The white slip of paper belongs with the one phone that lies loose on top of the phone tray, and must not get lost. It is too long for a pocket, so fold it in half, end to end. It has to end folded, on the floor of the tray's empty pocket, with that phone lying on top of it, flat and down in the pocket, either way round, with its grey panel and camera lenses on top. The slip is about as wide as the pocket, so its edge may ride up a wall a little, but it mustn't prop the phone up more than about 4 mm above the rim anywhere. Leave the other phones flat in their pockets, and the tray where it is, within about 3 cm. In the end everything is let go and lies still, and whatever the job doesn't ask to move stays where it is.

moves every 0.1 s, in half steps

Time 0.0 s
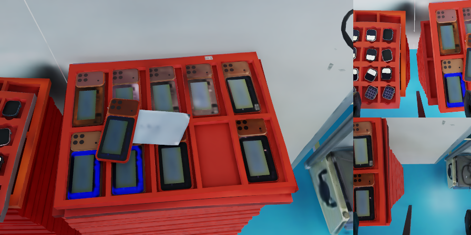C560 R586602333496587549600502505098 L411599322497586551600501503098

R474516502498496499490 L521520507496502501500
R451530502496492501490 L542542514494502500500
R429540503496488501495 L557558518490504499500
R428534507500490500490 L557560520492500499500
R431528510504492499490 L552552520494496500500
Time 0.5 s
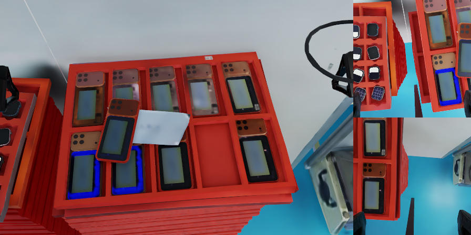C560 R574610332491591541599503515083 L421609324501590544600501496098

R433528511504494499494 L554552523496496501500
R432528513504494501489 L553554525493494502500
R432530514504494501489 L552558527493494502500
R432530514504494501495 L552560528491494501500
R431534516502494501490 L550560526491494501500
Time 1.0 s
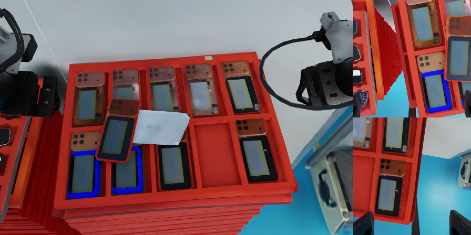C560 R559618331487592538597503524068 L434621328501592538600502493098

R428538518499494502490 L552560527492496499500
R428542519499494502494 L555560523492496499500
R426544517499494502489 L555562523491496501500
R425542516499494502490 L557562524491496501500
R425540516499492502495 L555562523491496501500
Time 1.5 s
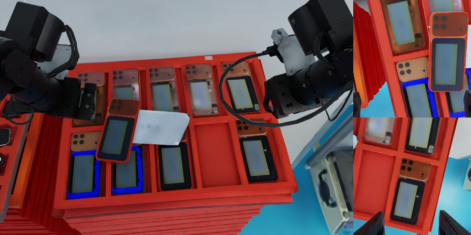C560 R544627332484593533594504533051 L446634333502595532600501490098

R424540518499492502489 L554564521489498501500
R425542516499492502489 L555562519489498501500
R429540516499492502495 L553560518489498501500
R447528513 L538542513493496502500
R456524512502498501490 L531532513496496501500
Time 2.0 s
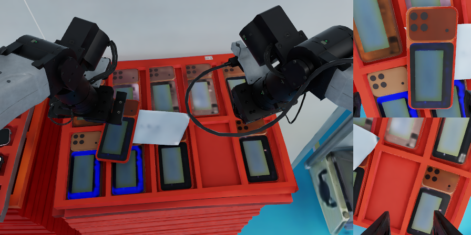C560 R531635333482594528592506539038 L457646336502597524599501488098

R461520510502498501490 L527522514496496501500
R461520510502496501494 L527520514
R465518509 L525518513496498501500
R471514509501498503500 L520512509
R474510508 L516508508497500501500
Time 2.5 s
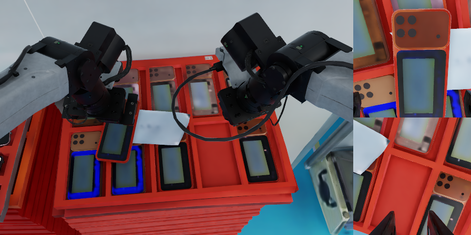C560 R526639334481594527591506542031 L461651338502598522599501488098

R477510507500498500500 L517508506
R475510506 L515508505496500501500
R475508506 L515508505
R476502509503498503500 L513508505
R480494510 L511504499
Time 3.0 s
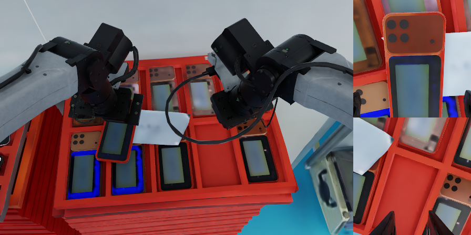C560 R523642333482595525590506543031 L464653339501598521599501487098

R484494509 L509502499
R487494508 L504500499
R487494508 L504498499
R487494506
R487494506
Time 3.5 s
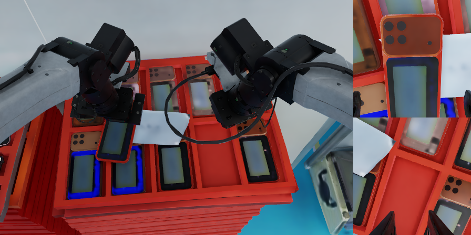C560 R523642334481595526590506543031 L464653340502598522599501488098

R489494507
R492494506 L499500496
R496494505 L498502495
R497498501 L498502495
R499498502 L499502496
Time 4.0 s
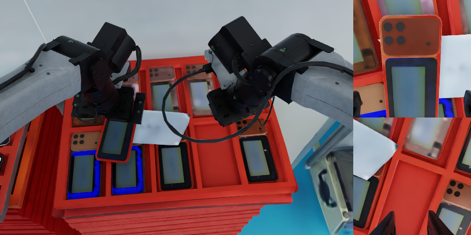C560 R521641334480594527590507543031 L465653340502598521599501488098

hold
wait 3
L500524500
L498546499
L498570499
L496582499
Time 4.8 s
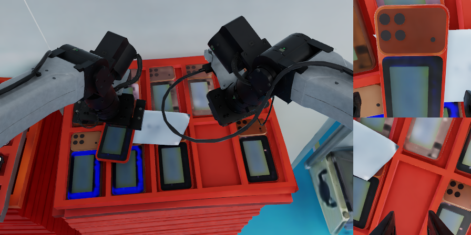C560 R521641334480594527590507543031 L464659338500598519599502488098

L501564504
L503540510
L504518512506498496500
L501512509
L499512502
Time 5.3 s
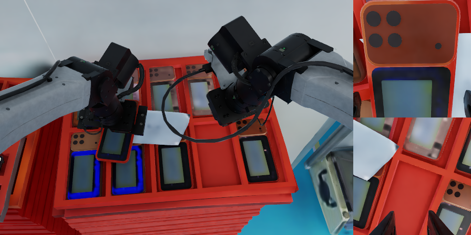C560 R521641334480594527590507543031 L465665339501598520599501489098

L496514499
L497514497
L495514496
L497510497500500500494
L498506499500500500494
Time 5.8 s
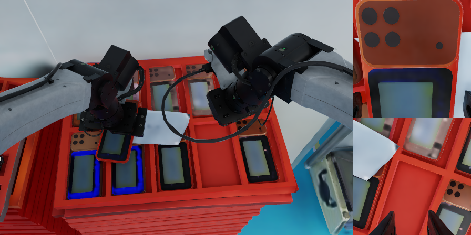C560 R521641334480594527590507543031 L465666339502598520599500489094

L498502499500500500464
L496502499499500502467
L497502497499500502483
L499502497499500502484
L497502497499500502484
L494472494499496502490
L489442490499490502490
L489426490500486500490
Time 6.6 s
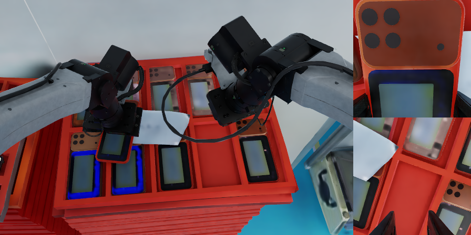C560 R521641335480594527590507543031 L464666338501598518600501491077

R472506501 L478422471502480501490
R442510501 L469420460509474499490
R425512502 L463428453511472499490
R415514500 L455450440508470501490
R418512505 L454470438506468500490
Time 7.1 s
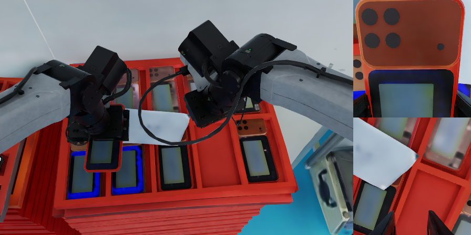C560 R509643335480595526589506546031 L458658328498598517600501505077

R421510507501506503500 L455480440506470500490
R422512505499506502500 L454480442508470501490
R421512502500506500500 L456478444511470499490
R425512502500506500500 L456478449511470499490
R424516499 L457478447511470499490
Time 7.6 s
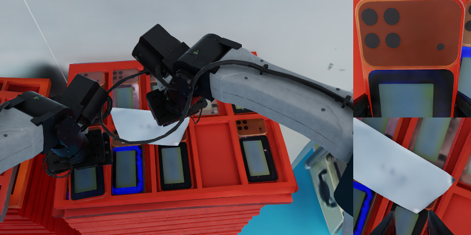C560 R492645337479594527589507545031 L450659314495599516598502522077

R425518497499506497500 L453480446511468499490
R430518499499506497500 L453484446508468501490
R429524499499506497500 L450486443506468502490
R436530497497506497500 L451486445506468502490
R439532498497504497500 L451488445506470502490
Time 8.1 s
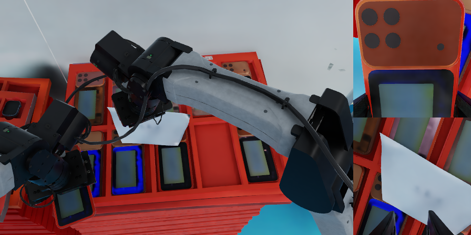C560 R475649338479594528589507544031 L442660302492598516592501538077

R461528495498504495500 L462486462506478502490
R472528495498504495500 L477486481505486504490
R479526495 L486486497505492504490
R475526498 L490488503505494504490
R478528497 L492488504506496502490
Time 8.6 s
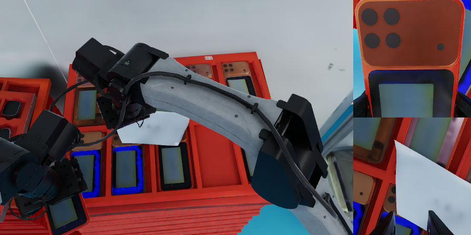C560 R468653339480594528590507543031 L439659298491598516589501545077

R483526494 L492488504506498502490
R486524493 L492488504506498502490
R487520495 L493488502506498502490
R484518497 L495490502
R487520495 L497492503
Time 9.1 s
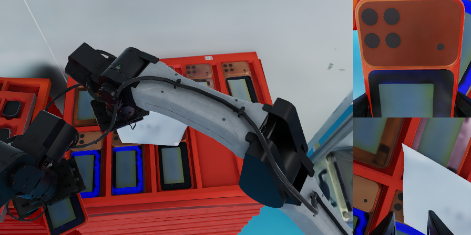C560 R465655339480594528590507543031 L438658298490598518589501546077

R489520494 L499496502
R494516492 L501496503
R498512493 L501496503
R500510494 L501496504
R500510494 L501496504
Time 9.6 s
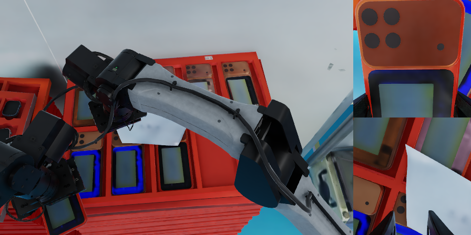C560 R464656339480594527590507543031 L438658298490598518589501546077

R500510494 L503496503
R499510496 L503498503
R499510496 L503496503
R501508498 L503498503
L503498503
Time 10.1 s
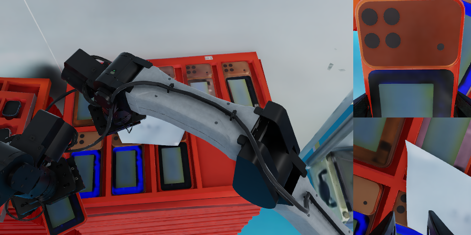C560 R464658338482595527590505543031 L438658298490598518589501546077

hold
R499494502
R499496502
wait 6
R493514508
R486530516
R481546523
R478560526
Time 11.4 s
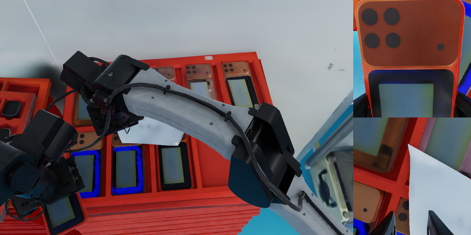C560 R462661339482594527590505543031 L438658298490598518589501546077

R486552521
R490536516
R492514512
R494510511
R497512508
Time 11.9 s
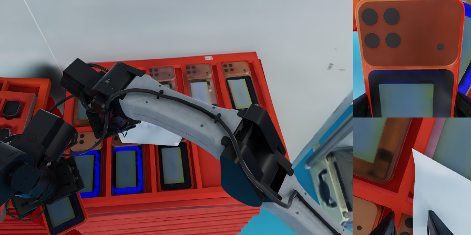C560 R460666340481594527590506543031 L438658298490598518589500546077

R500512506
R502512507500500500495
R502514505498500499495
R502514505498500499492
R505514504499500497492
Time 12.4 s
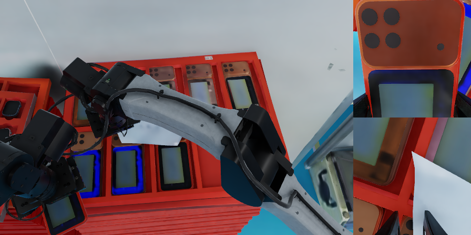C560 R460666341480594528590506542022 L438658298490598518589500546077

R503514503499500497492
R502514501499500497492
R503510499498500499492
R501504498498498499494
R499504496498498499495
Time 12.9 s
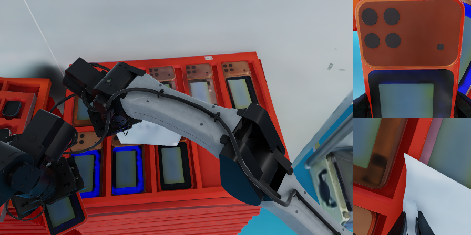C560 R461667342482594528591505542009 L438658298490598518589501546077

R498502495498498499495
R497502497498500499495
R499502497499500502495
R499502497499500502495
R499480497500504517506
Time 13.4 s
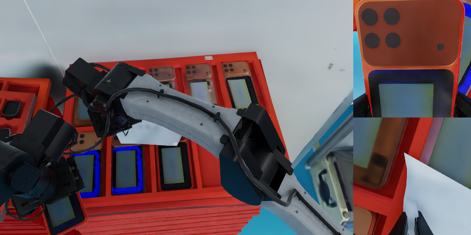C560 R461667342481594528590506542009 L438658298490598518589501546077

R499456497504506531500
R501436498506508544500
R499416497505512553500
R499402502508514556500
R490386509514516564500
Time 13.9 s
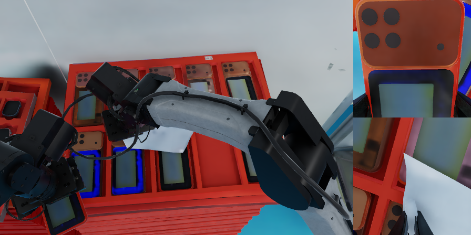C560 R465666338466590528590522538009 L438658298490598518589501546077

R486372516521520569500
R486366521524522572500
R495376521524524572500
R505390521524526572500
R525414519524534565500
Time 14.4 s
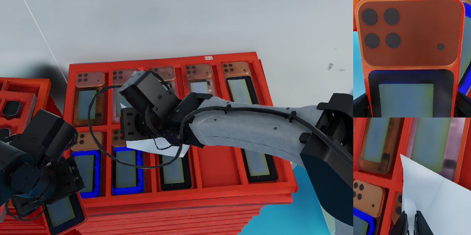C560 R471659337446574539584546529009 L438658298490598518589501546077

R540428520523538563500
R552424522517544548500
R554416527513544536500
R545412528510540527500
R543424523501536515500
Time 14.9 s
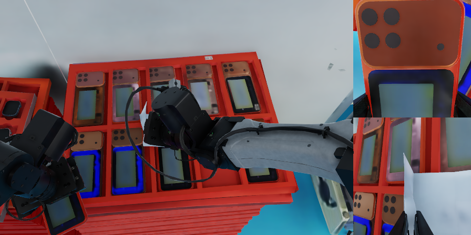C560 R482657337445565553581558513009 L438658298490598518589500546077

R543444517494530504500
R545460511490526499500
R537460511492522497500
R530454510494520498500
R524450510494518498500
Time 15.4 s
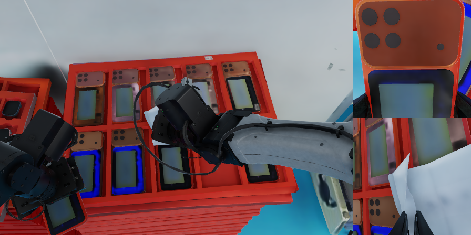C560 R488659337455573552585553499009 L438658298490598518589500546077

R523448512494516500500
R525452513494516498500
R526456509494514498500
R521458507496512499500
R515458505499510502500
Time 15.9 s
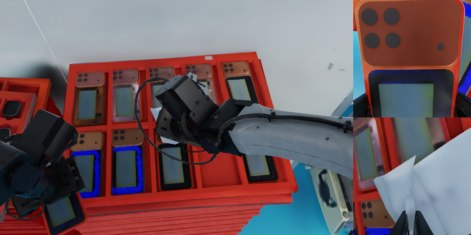C560 R492658338461578548587549491009 L438658298490598518589500546077

R508456507501508503500
R506456508505508504500
R503456510504508506500
R503456510506506506500
R502456511506506506500
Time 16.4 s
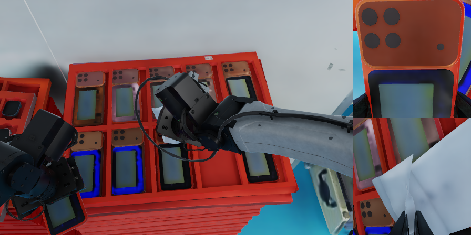C560 R493657338463579548587548488009 L438658298490598518589500546077

R501462511509504505500
R499478508505502504500
R499496502
hold
hold
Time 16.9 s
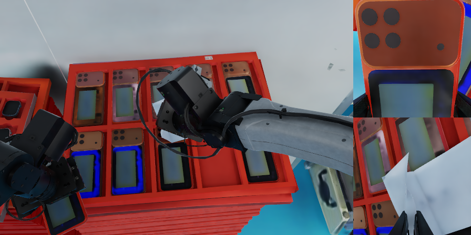C560 R493652339462577551586550488009 L438658298490598518589500546077

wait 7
R525514513
R551524524
R550526521
R546528514
R532522511503492503500
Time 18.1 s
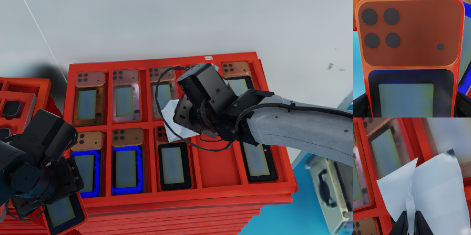C560 R503658344465579551586549483009 L438658298490598518589500546077

R530528510505490504500
R530532510505490504500
R516520508505492504500
R499510502505490504500
R489504501505490504500
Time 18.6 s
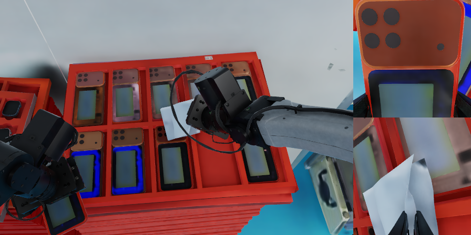C560 R508663347464578552585550484009 L438658298490598518589500546077

R491506495503492503500
R496512492500492500500
R497514490498494499500
R497512490498494499500
R497512490498494499514
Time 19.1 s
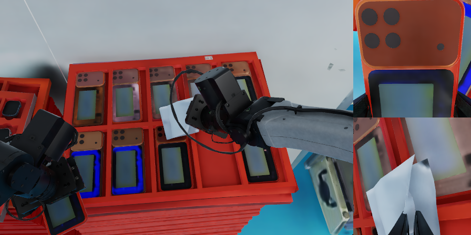C560 R508663347463577552585551486011 L438658298490598518589500546077

R499512491498494499512
R499512491498494499507
R498508493
R499506497
hold
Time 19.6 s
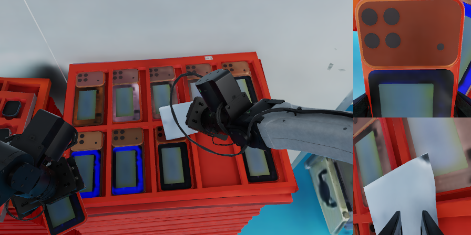C560 R507664346461577551585551488020 L438658298490598518589500546077

R504500501487496487505
R508496503474494476505
R508488503464490469507
R515484499460490463505
R529496485453488458507
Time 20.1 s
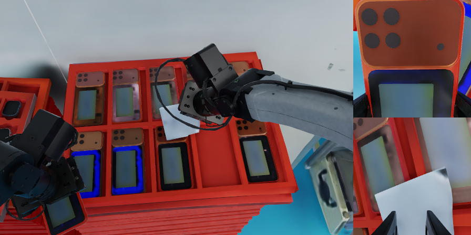C560 R504659350467586540590541487029 L438658298490598518589500546077

R537508473448488455505
R541510466445488451507
R543504462445488451505
R543498460445486451508
R548494459443488451506
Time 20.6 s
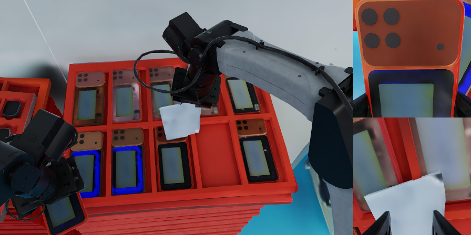C560 R505658353486598516598516488041 L438658298490598518589500546077

R549496456454492461500
R549500451466496471500
R547500449474498478500
R534496463482500485500
R523494476489500490500
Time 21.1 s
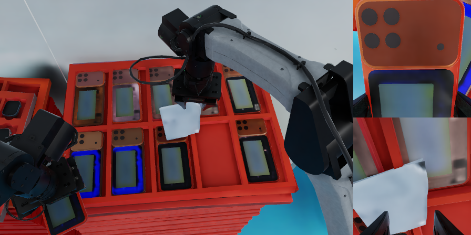C560 R508659349497600502599503490042 L438658298490598518589500546077

R519494483492500493500
R515496486494500494500
R511496491495502496500
R506496496
hold
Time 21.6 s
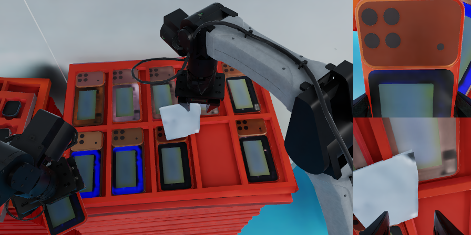C560 R510658347500600499599500490042 L438658298490598518589500546077

hold
R500504500
R500504500
R500504500
R500504500
R500504500
R500504500
R500504500
R500504500
R500504500
R500504500
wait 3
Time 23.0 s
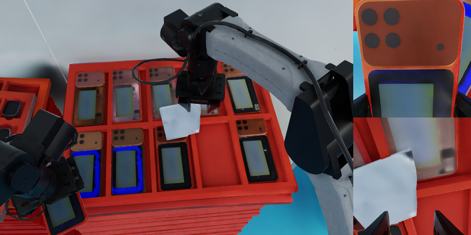C560 R511658347500600498599500489042 L438658298490598518589500546077

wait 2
R499530504500508500500
R498560506501516498500
R497556508500516500500
R494538511504512501500
R493516514505506504500
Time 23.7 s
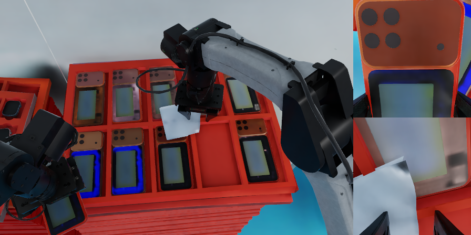C560 R511667347502600496598497483042 L438658298490598518589500546077

R494504511505504504500
R495504509506502502500
R495504509506502502500
R495504509
R495504509506500502495
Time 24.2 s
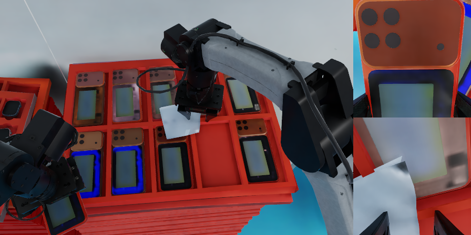C560 R511667347502600496598498482041 L438658298490598518589500546077

R495504509506500502495
R497504509506500502492
R499504508504500499492
R502504507504500499492
R504502506503500497492
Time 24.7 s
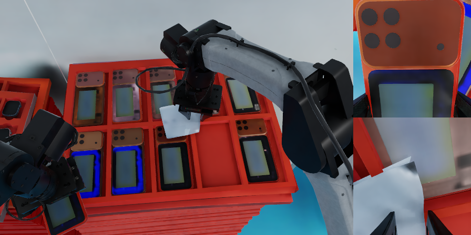C560 R509667347499600497598501482028 L438658298490598518589500546077

R506502506503500497492
R509502505502500494492
R509502505502500494492
R506502506503500497492
R504502508503500497492
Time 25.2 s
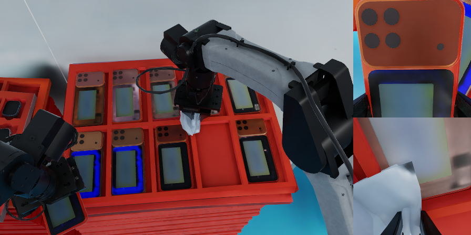C560 R510667347500600498598499482016 L438658298490598518589500546077

R502502507503500499493
R500502506502500501494
R497502508502500501495
R495502507503500503495
R493502508503500503495
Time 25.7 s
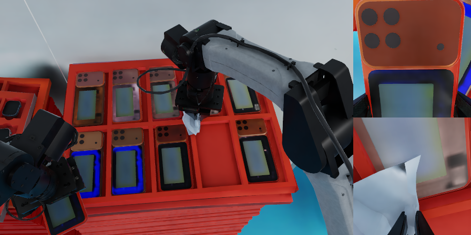C560 R511667347502600497598498482009 L438658298490598518589500546077

R493502508503500503495
R495502509503500503495
R496462505502494505506
R497422503504488508500
R501414496504472508500
R511418481501458504500
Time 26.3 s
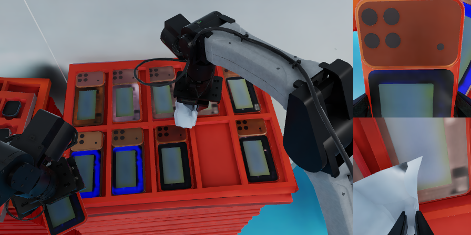C560 R509663351498600503599503487009 L438658298490598518589500546077

R522438455494446498500
R525438445492440497500
R528440442492436497500
R528444444492436497500
R526450443492434497500
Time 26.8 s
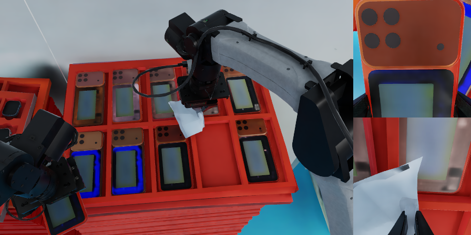C560 R512660348498600502598502519009 L438658298490598518589500546077

R525454445492434497500
R525456445494434498500
R525454447494434498500
R522454448496434499500
R520454454497434501500
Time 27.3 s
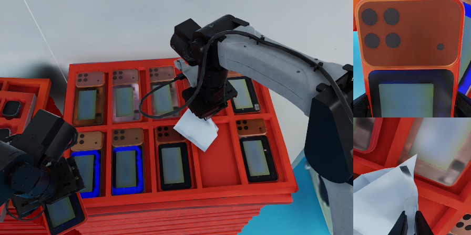C560 R516660343500600500585500553009 L438658298490598518589500546077

R521456452497434501500
R519458452496434501500
R517460451496434501500
R517462451496434501500
R516466448496432501500
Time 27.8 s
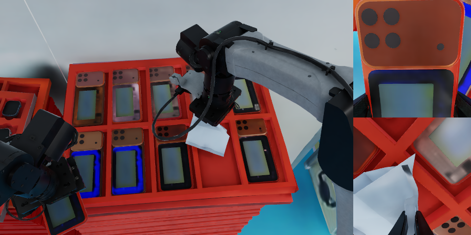C560 R519660339501600500561500579009 L438658298490598518589500546077

R516468448496432501500
R509476455496446501500
R506480460495460502500
R504482465495472502500
R504482465495480502500
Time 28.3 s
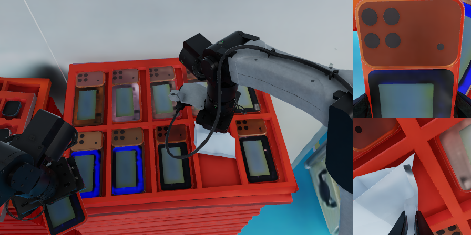C560 R521663337502600500541499591009 L438658298490598518589500546077

R503480467495482502500
R504480465495484502500
R502478465495486502500
R502474465495488502500
R504468463493490502500
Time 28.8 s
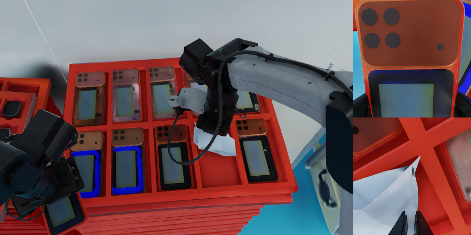C560 R520666337501600502536498593009 L438658298490598518589500546077

R504464463493492502500
R504462463491492501500
R504462463491492501500
R504464463491492501500
R505466466492494499500
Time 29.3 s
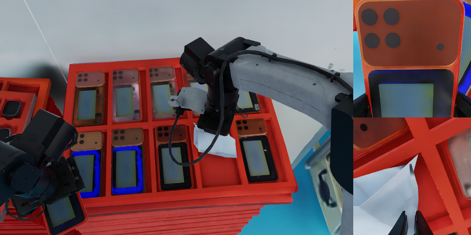C560 R520664336500600503534498594009 L438658298490598518589500546077

R506478470492496499500
R506492477490498499500
R505500485492500497500
R503502492
hold
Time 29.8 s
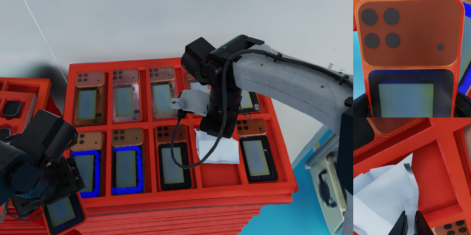C560 R521662333501600498533501594009 L438658298490598518589500546077

hold
R497502503
R496502505
R496502505
R497500503
R499502504
R499504502
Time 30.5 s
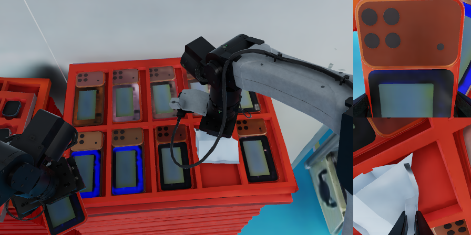C560 R521661333501600499533501595009 L438658298490598518589500546077

R499504502
R499504502
R499504502
R501514496
R501524490
R503532484
R505538479
R505532485
R503530480
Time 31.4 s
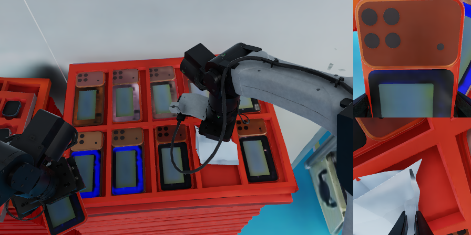C560 R521665333501600502533498594009 L438658298490598518589500546077

R502526475494502500500
R503522473491502501500
R502520471491502501500
R502518471489500501500
R502518469489500501518
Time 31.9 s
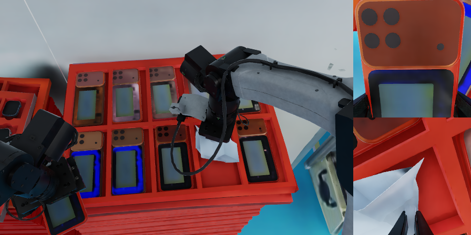C560 R521667334501600504533496594012 L438658298490598518589500546077

R502516469489500501518
R502510475491500501511
R503498497
R504494508
R506494508
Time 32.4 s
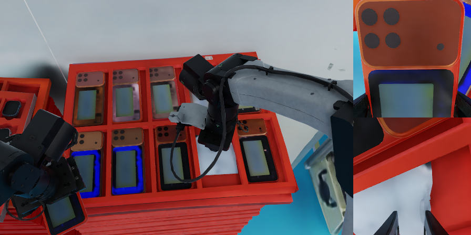C560 R520669329500600497533502594025 L438658298490598518589500546077

R506452508
R506412508
R525384507507496511500
R545372505510492525500
R574400494510486533505
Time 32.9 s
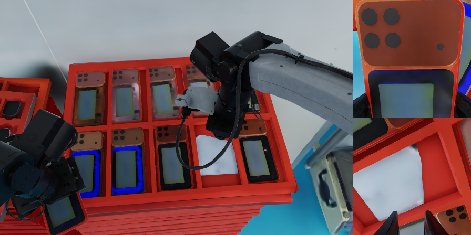C560 R524653331493600502534501594027 L438658298490598518589500546077

R583434486508480537505
R552472484504478527500
R541480491506474532500
R540476499510470537500
R556468496514470545500
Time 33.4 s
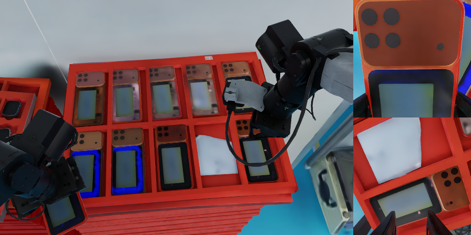C560 R540647327474597500528507596030 L438658298490598518589500546077

R565456501519470549500
R558454499520466551507
R556458492518462553507
R549462485517462550505
R541466480514464545500
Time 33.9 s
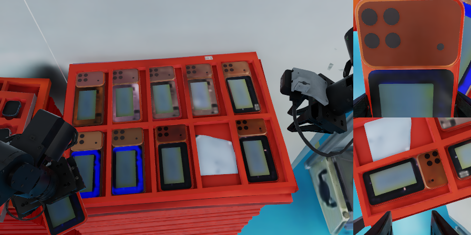C560 R558640329448585506518504598037 L438658298490598518589500546077

R528470480513468541500
R509476486509474529500
R505474491510476525500
R506474494509480522500
R512478496507484522500
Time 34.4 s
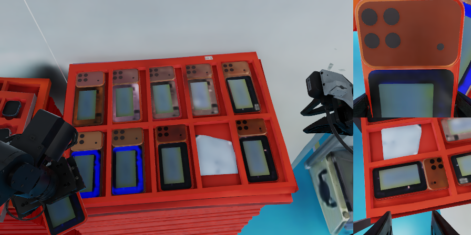C560 R563637327435576503506501600037 L438658298490598518589500546077

R514482496504488518500
R510482495504488518500
R508480496505490516500
R510482495503492516500
R510482495503492516500
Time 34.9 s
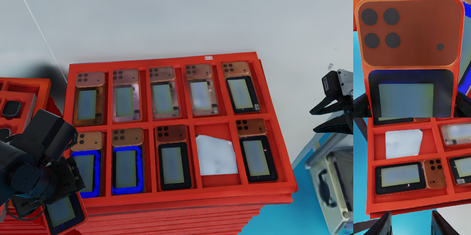C560 R566636326429571503502499600037 L438658298490598518589500546077

R505484498502492513500
R499486497501494511500
R494488498499494508500
R494490498499496508500
R496490499500498506500
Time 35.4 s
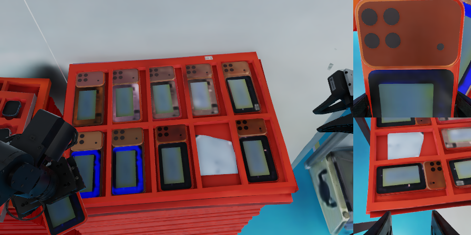C560 R567635326427569502500498600037 L438658298490598518589500546077

R496492499498498506500
R496492499
R498496499
hold
hold
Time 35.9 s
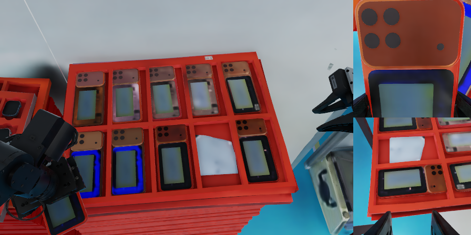C560 R566634326426567500499498600037 L438658298490598518589500546077

hold
hold
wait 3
L528500510500504500490
L557498518500508500490
L579496529500510500490
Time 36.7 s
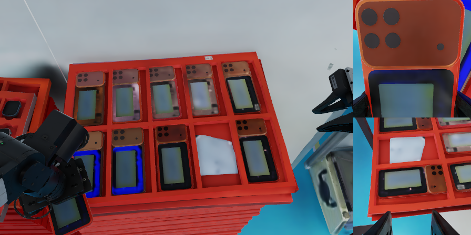C560 R566634326426567500499499600037 L443659298490598516591503541077

L586490538505506498490
L585490542507504498490
L584492540507502498490
L582492539507504498490
L582492539506504500490
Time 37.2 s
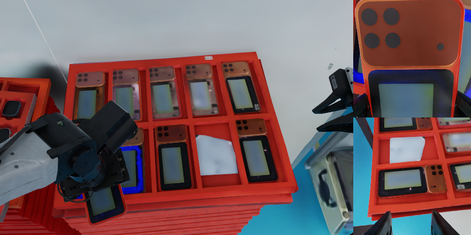C560 R566634326426567500499499600037 L461658305492598516594502534077

L581492536506504500490
L582494537506504500490
L581494534506506500490
L579494534504506501490
L581494534504506501490
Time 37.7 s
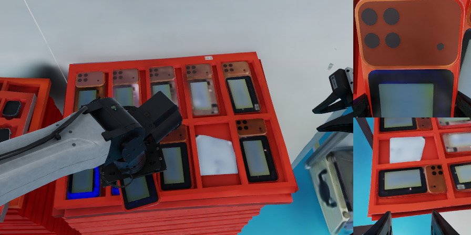C560 R566634326426567500499499600037 L479658311495598518596500527077

L579496534504506501490
L575498528503508503490
L572498525501508504490
L572498525500508506490
L572498525500508506490
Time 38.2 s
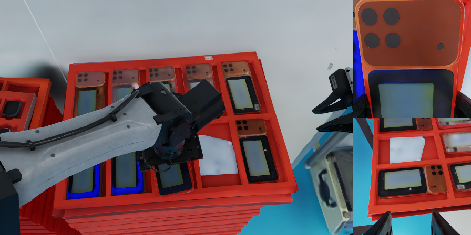C560 R566634326426567500499499600037 L497657318497598520598498521077

L571498522500510506490
L571498520500510506490
L569500520499512508490
L563504520499512508490
L550508513499510508490
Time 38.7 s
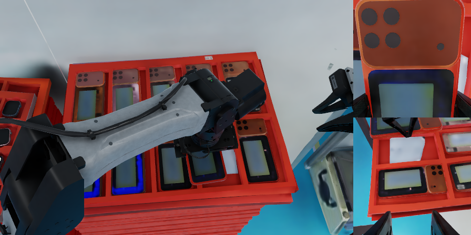C560 R566634326426567500499499600037 L514657324500598521599497515077

L535510508499510510490
L526508505499508510490
L518506504499506510490
L508512501499504508490
L503518499499504508490
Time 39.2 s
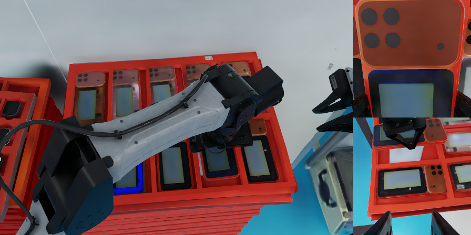C560 R567634326426567500499498600037 L521658326500598521599498512077

L501522498499504508490
L504524499499504508490
L508522501500504506490
L510518501501504504490
L508514501
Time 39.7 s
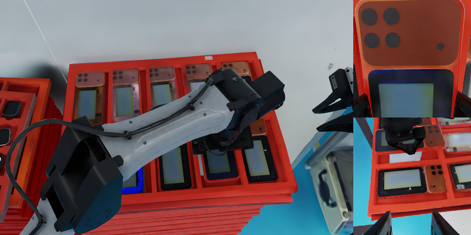C560 R567634326426567500499498600037 L522661326498598519599500511077

L506510500
L504508501
L502506501
L502504501
L502504501
L502504501
L502504501
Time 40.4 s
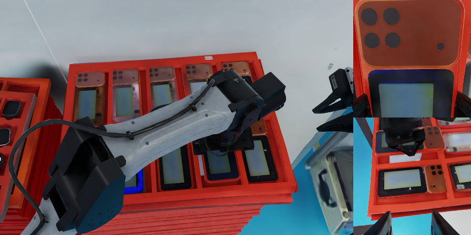C560 R567634326426567500499498600037 L522662326498598519599500510077

hold
hold
hold
hold
hold
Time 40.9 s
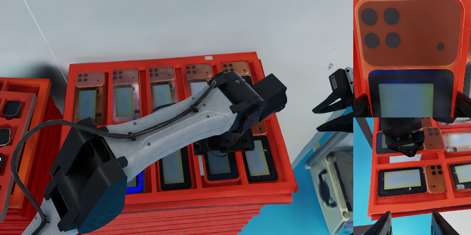C560 R567634326426567500499498600037 L522662326497598520600501510077

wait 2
L501506498
L499510496500502500490
L499516496
L499520496
L499518496
L501518498
L501518498
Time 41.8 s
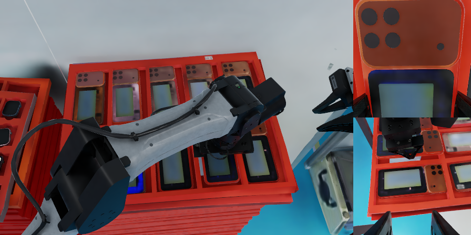C560 R567634326426567500499498600037 L523665326497598520600501509077

L499520497
L499520497
L499522497
L499522497
L499522497
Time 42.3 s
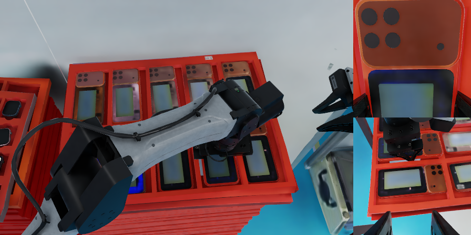C560 R567634326426567500499498600037 L523668326497598520600501509077

L497518497
L498514495
L497510497
L498508495
L498508495
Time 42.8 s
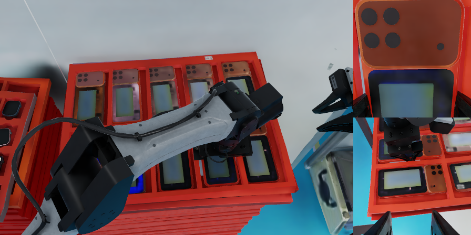C560 R567634326426567500499498600037 L523669326497598521600501509077

L498508495
L498508495
L497504497
L497502497
L497502497
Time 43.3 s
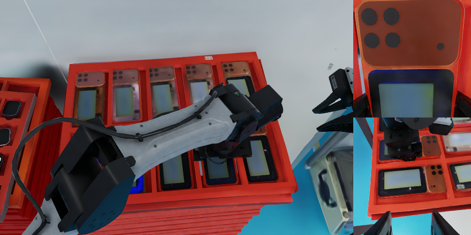C560 R567634326426567500499498600037 L523670326497598521600501509077

L499502497
L499502497
L499502497
L499502497
L499500497
L499502497
L499502497
L499502497
L499502497
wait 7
L499500497500500500514
L499500497500500500509
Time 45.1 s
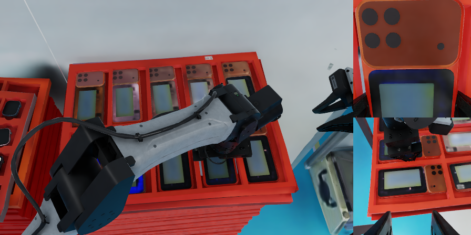C560 R567634326426567500499498600037 L522670326497598521600501509080

L499500497500500500506
hold
hold
hold
L501490498
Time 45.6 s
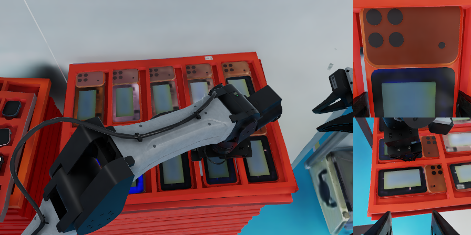C560 R567634326426567500499498600037 L522670326497598522600502508081

L503478499
L501442498
L499406497
L480378497498500499507
L461352495503500499506
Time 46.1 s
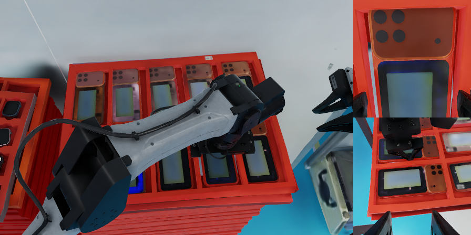C560 R567634326426567500499498600037 L522663325496598518600502508087

L434360494505500498507
L417374497507500498505
L406388501506498500508
L410400505506500500506
L440430507506500500500
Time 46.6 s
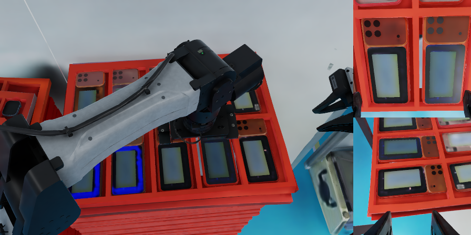C560 R567634326426567500499498600037 L507643323497598518600501509097

L466456505506502500500
L489474507506502500500
L495480507506502500500
L497478508507502498500
L499478510507502498500
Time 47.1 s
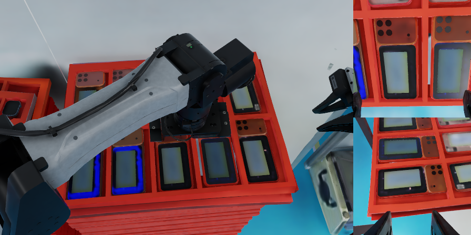C560 R567634326426567500499498600037 L504641323496598517600502508097

L499478510507500498500
L499478510507500498500
L499480510508500496500
L499486508507500498500
L498492506
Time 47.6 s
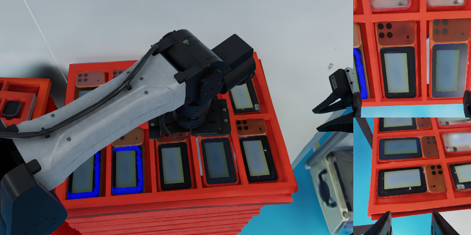C560 R567634326426567500499498600037 L504638323497598520600501508097

L500500506
L501504504
L503504503
L503504503
L504504501
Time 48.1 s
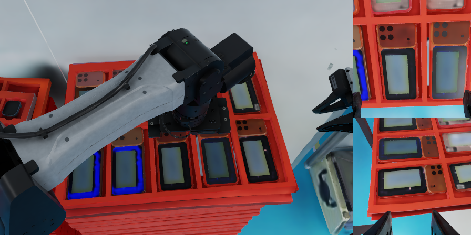C560 R567634326426567500499498600037 L504638324497598521600501508097

L502504501
L500504500
L500504500
L500504500
L498504499
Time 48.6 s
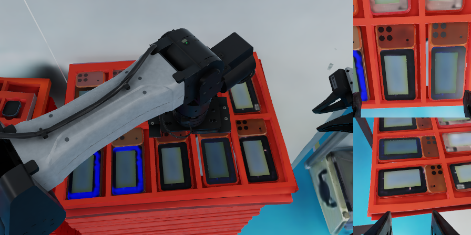C560 R567634326426567500499498600037 L504638324498598521600501508097

L498504499
L501504498
L501504498
L501504498
L501504498
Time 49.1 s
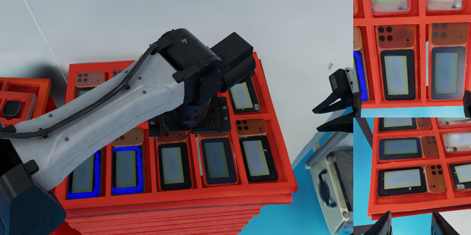C560 R567634326426567500499498600037 L504638324498598521600501508097

L501504498
L501504498
L501504498
L501504498
L501504498
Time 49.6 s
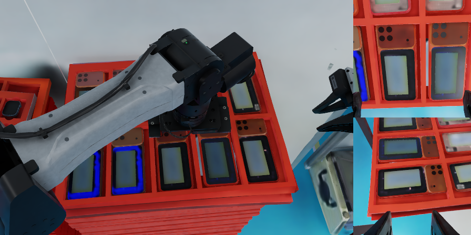C560 R567634326426567500499498600037 L504638324498598521600501508097

hold
L501504498
done
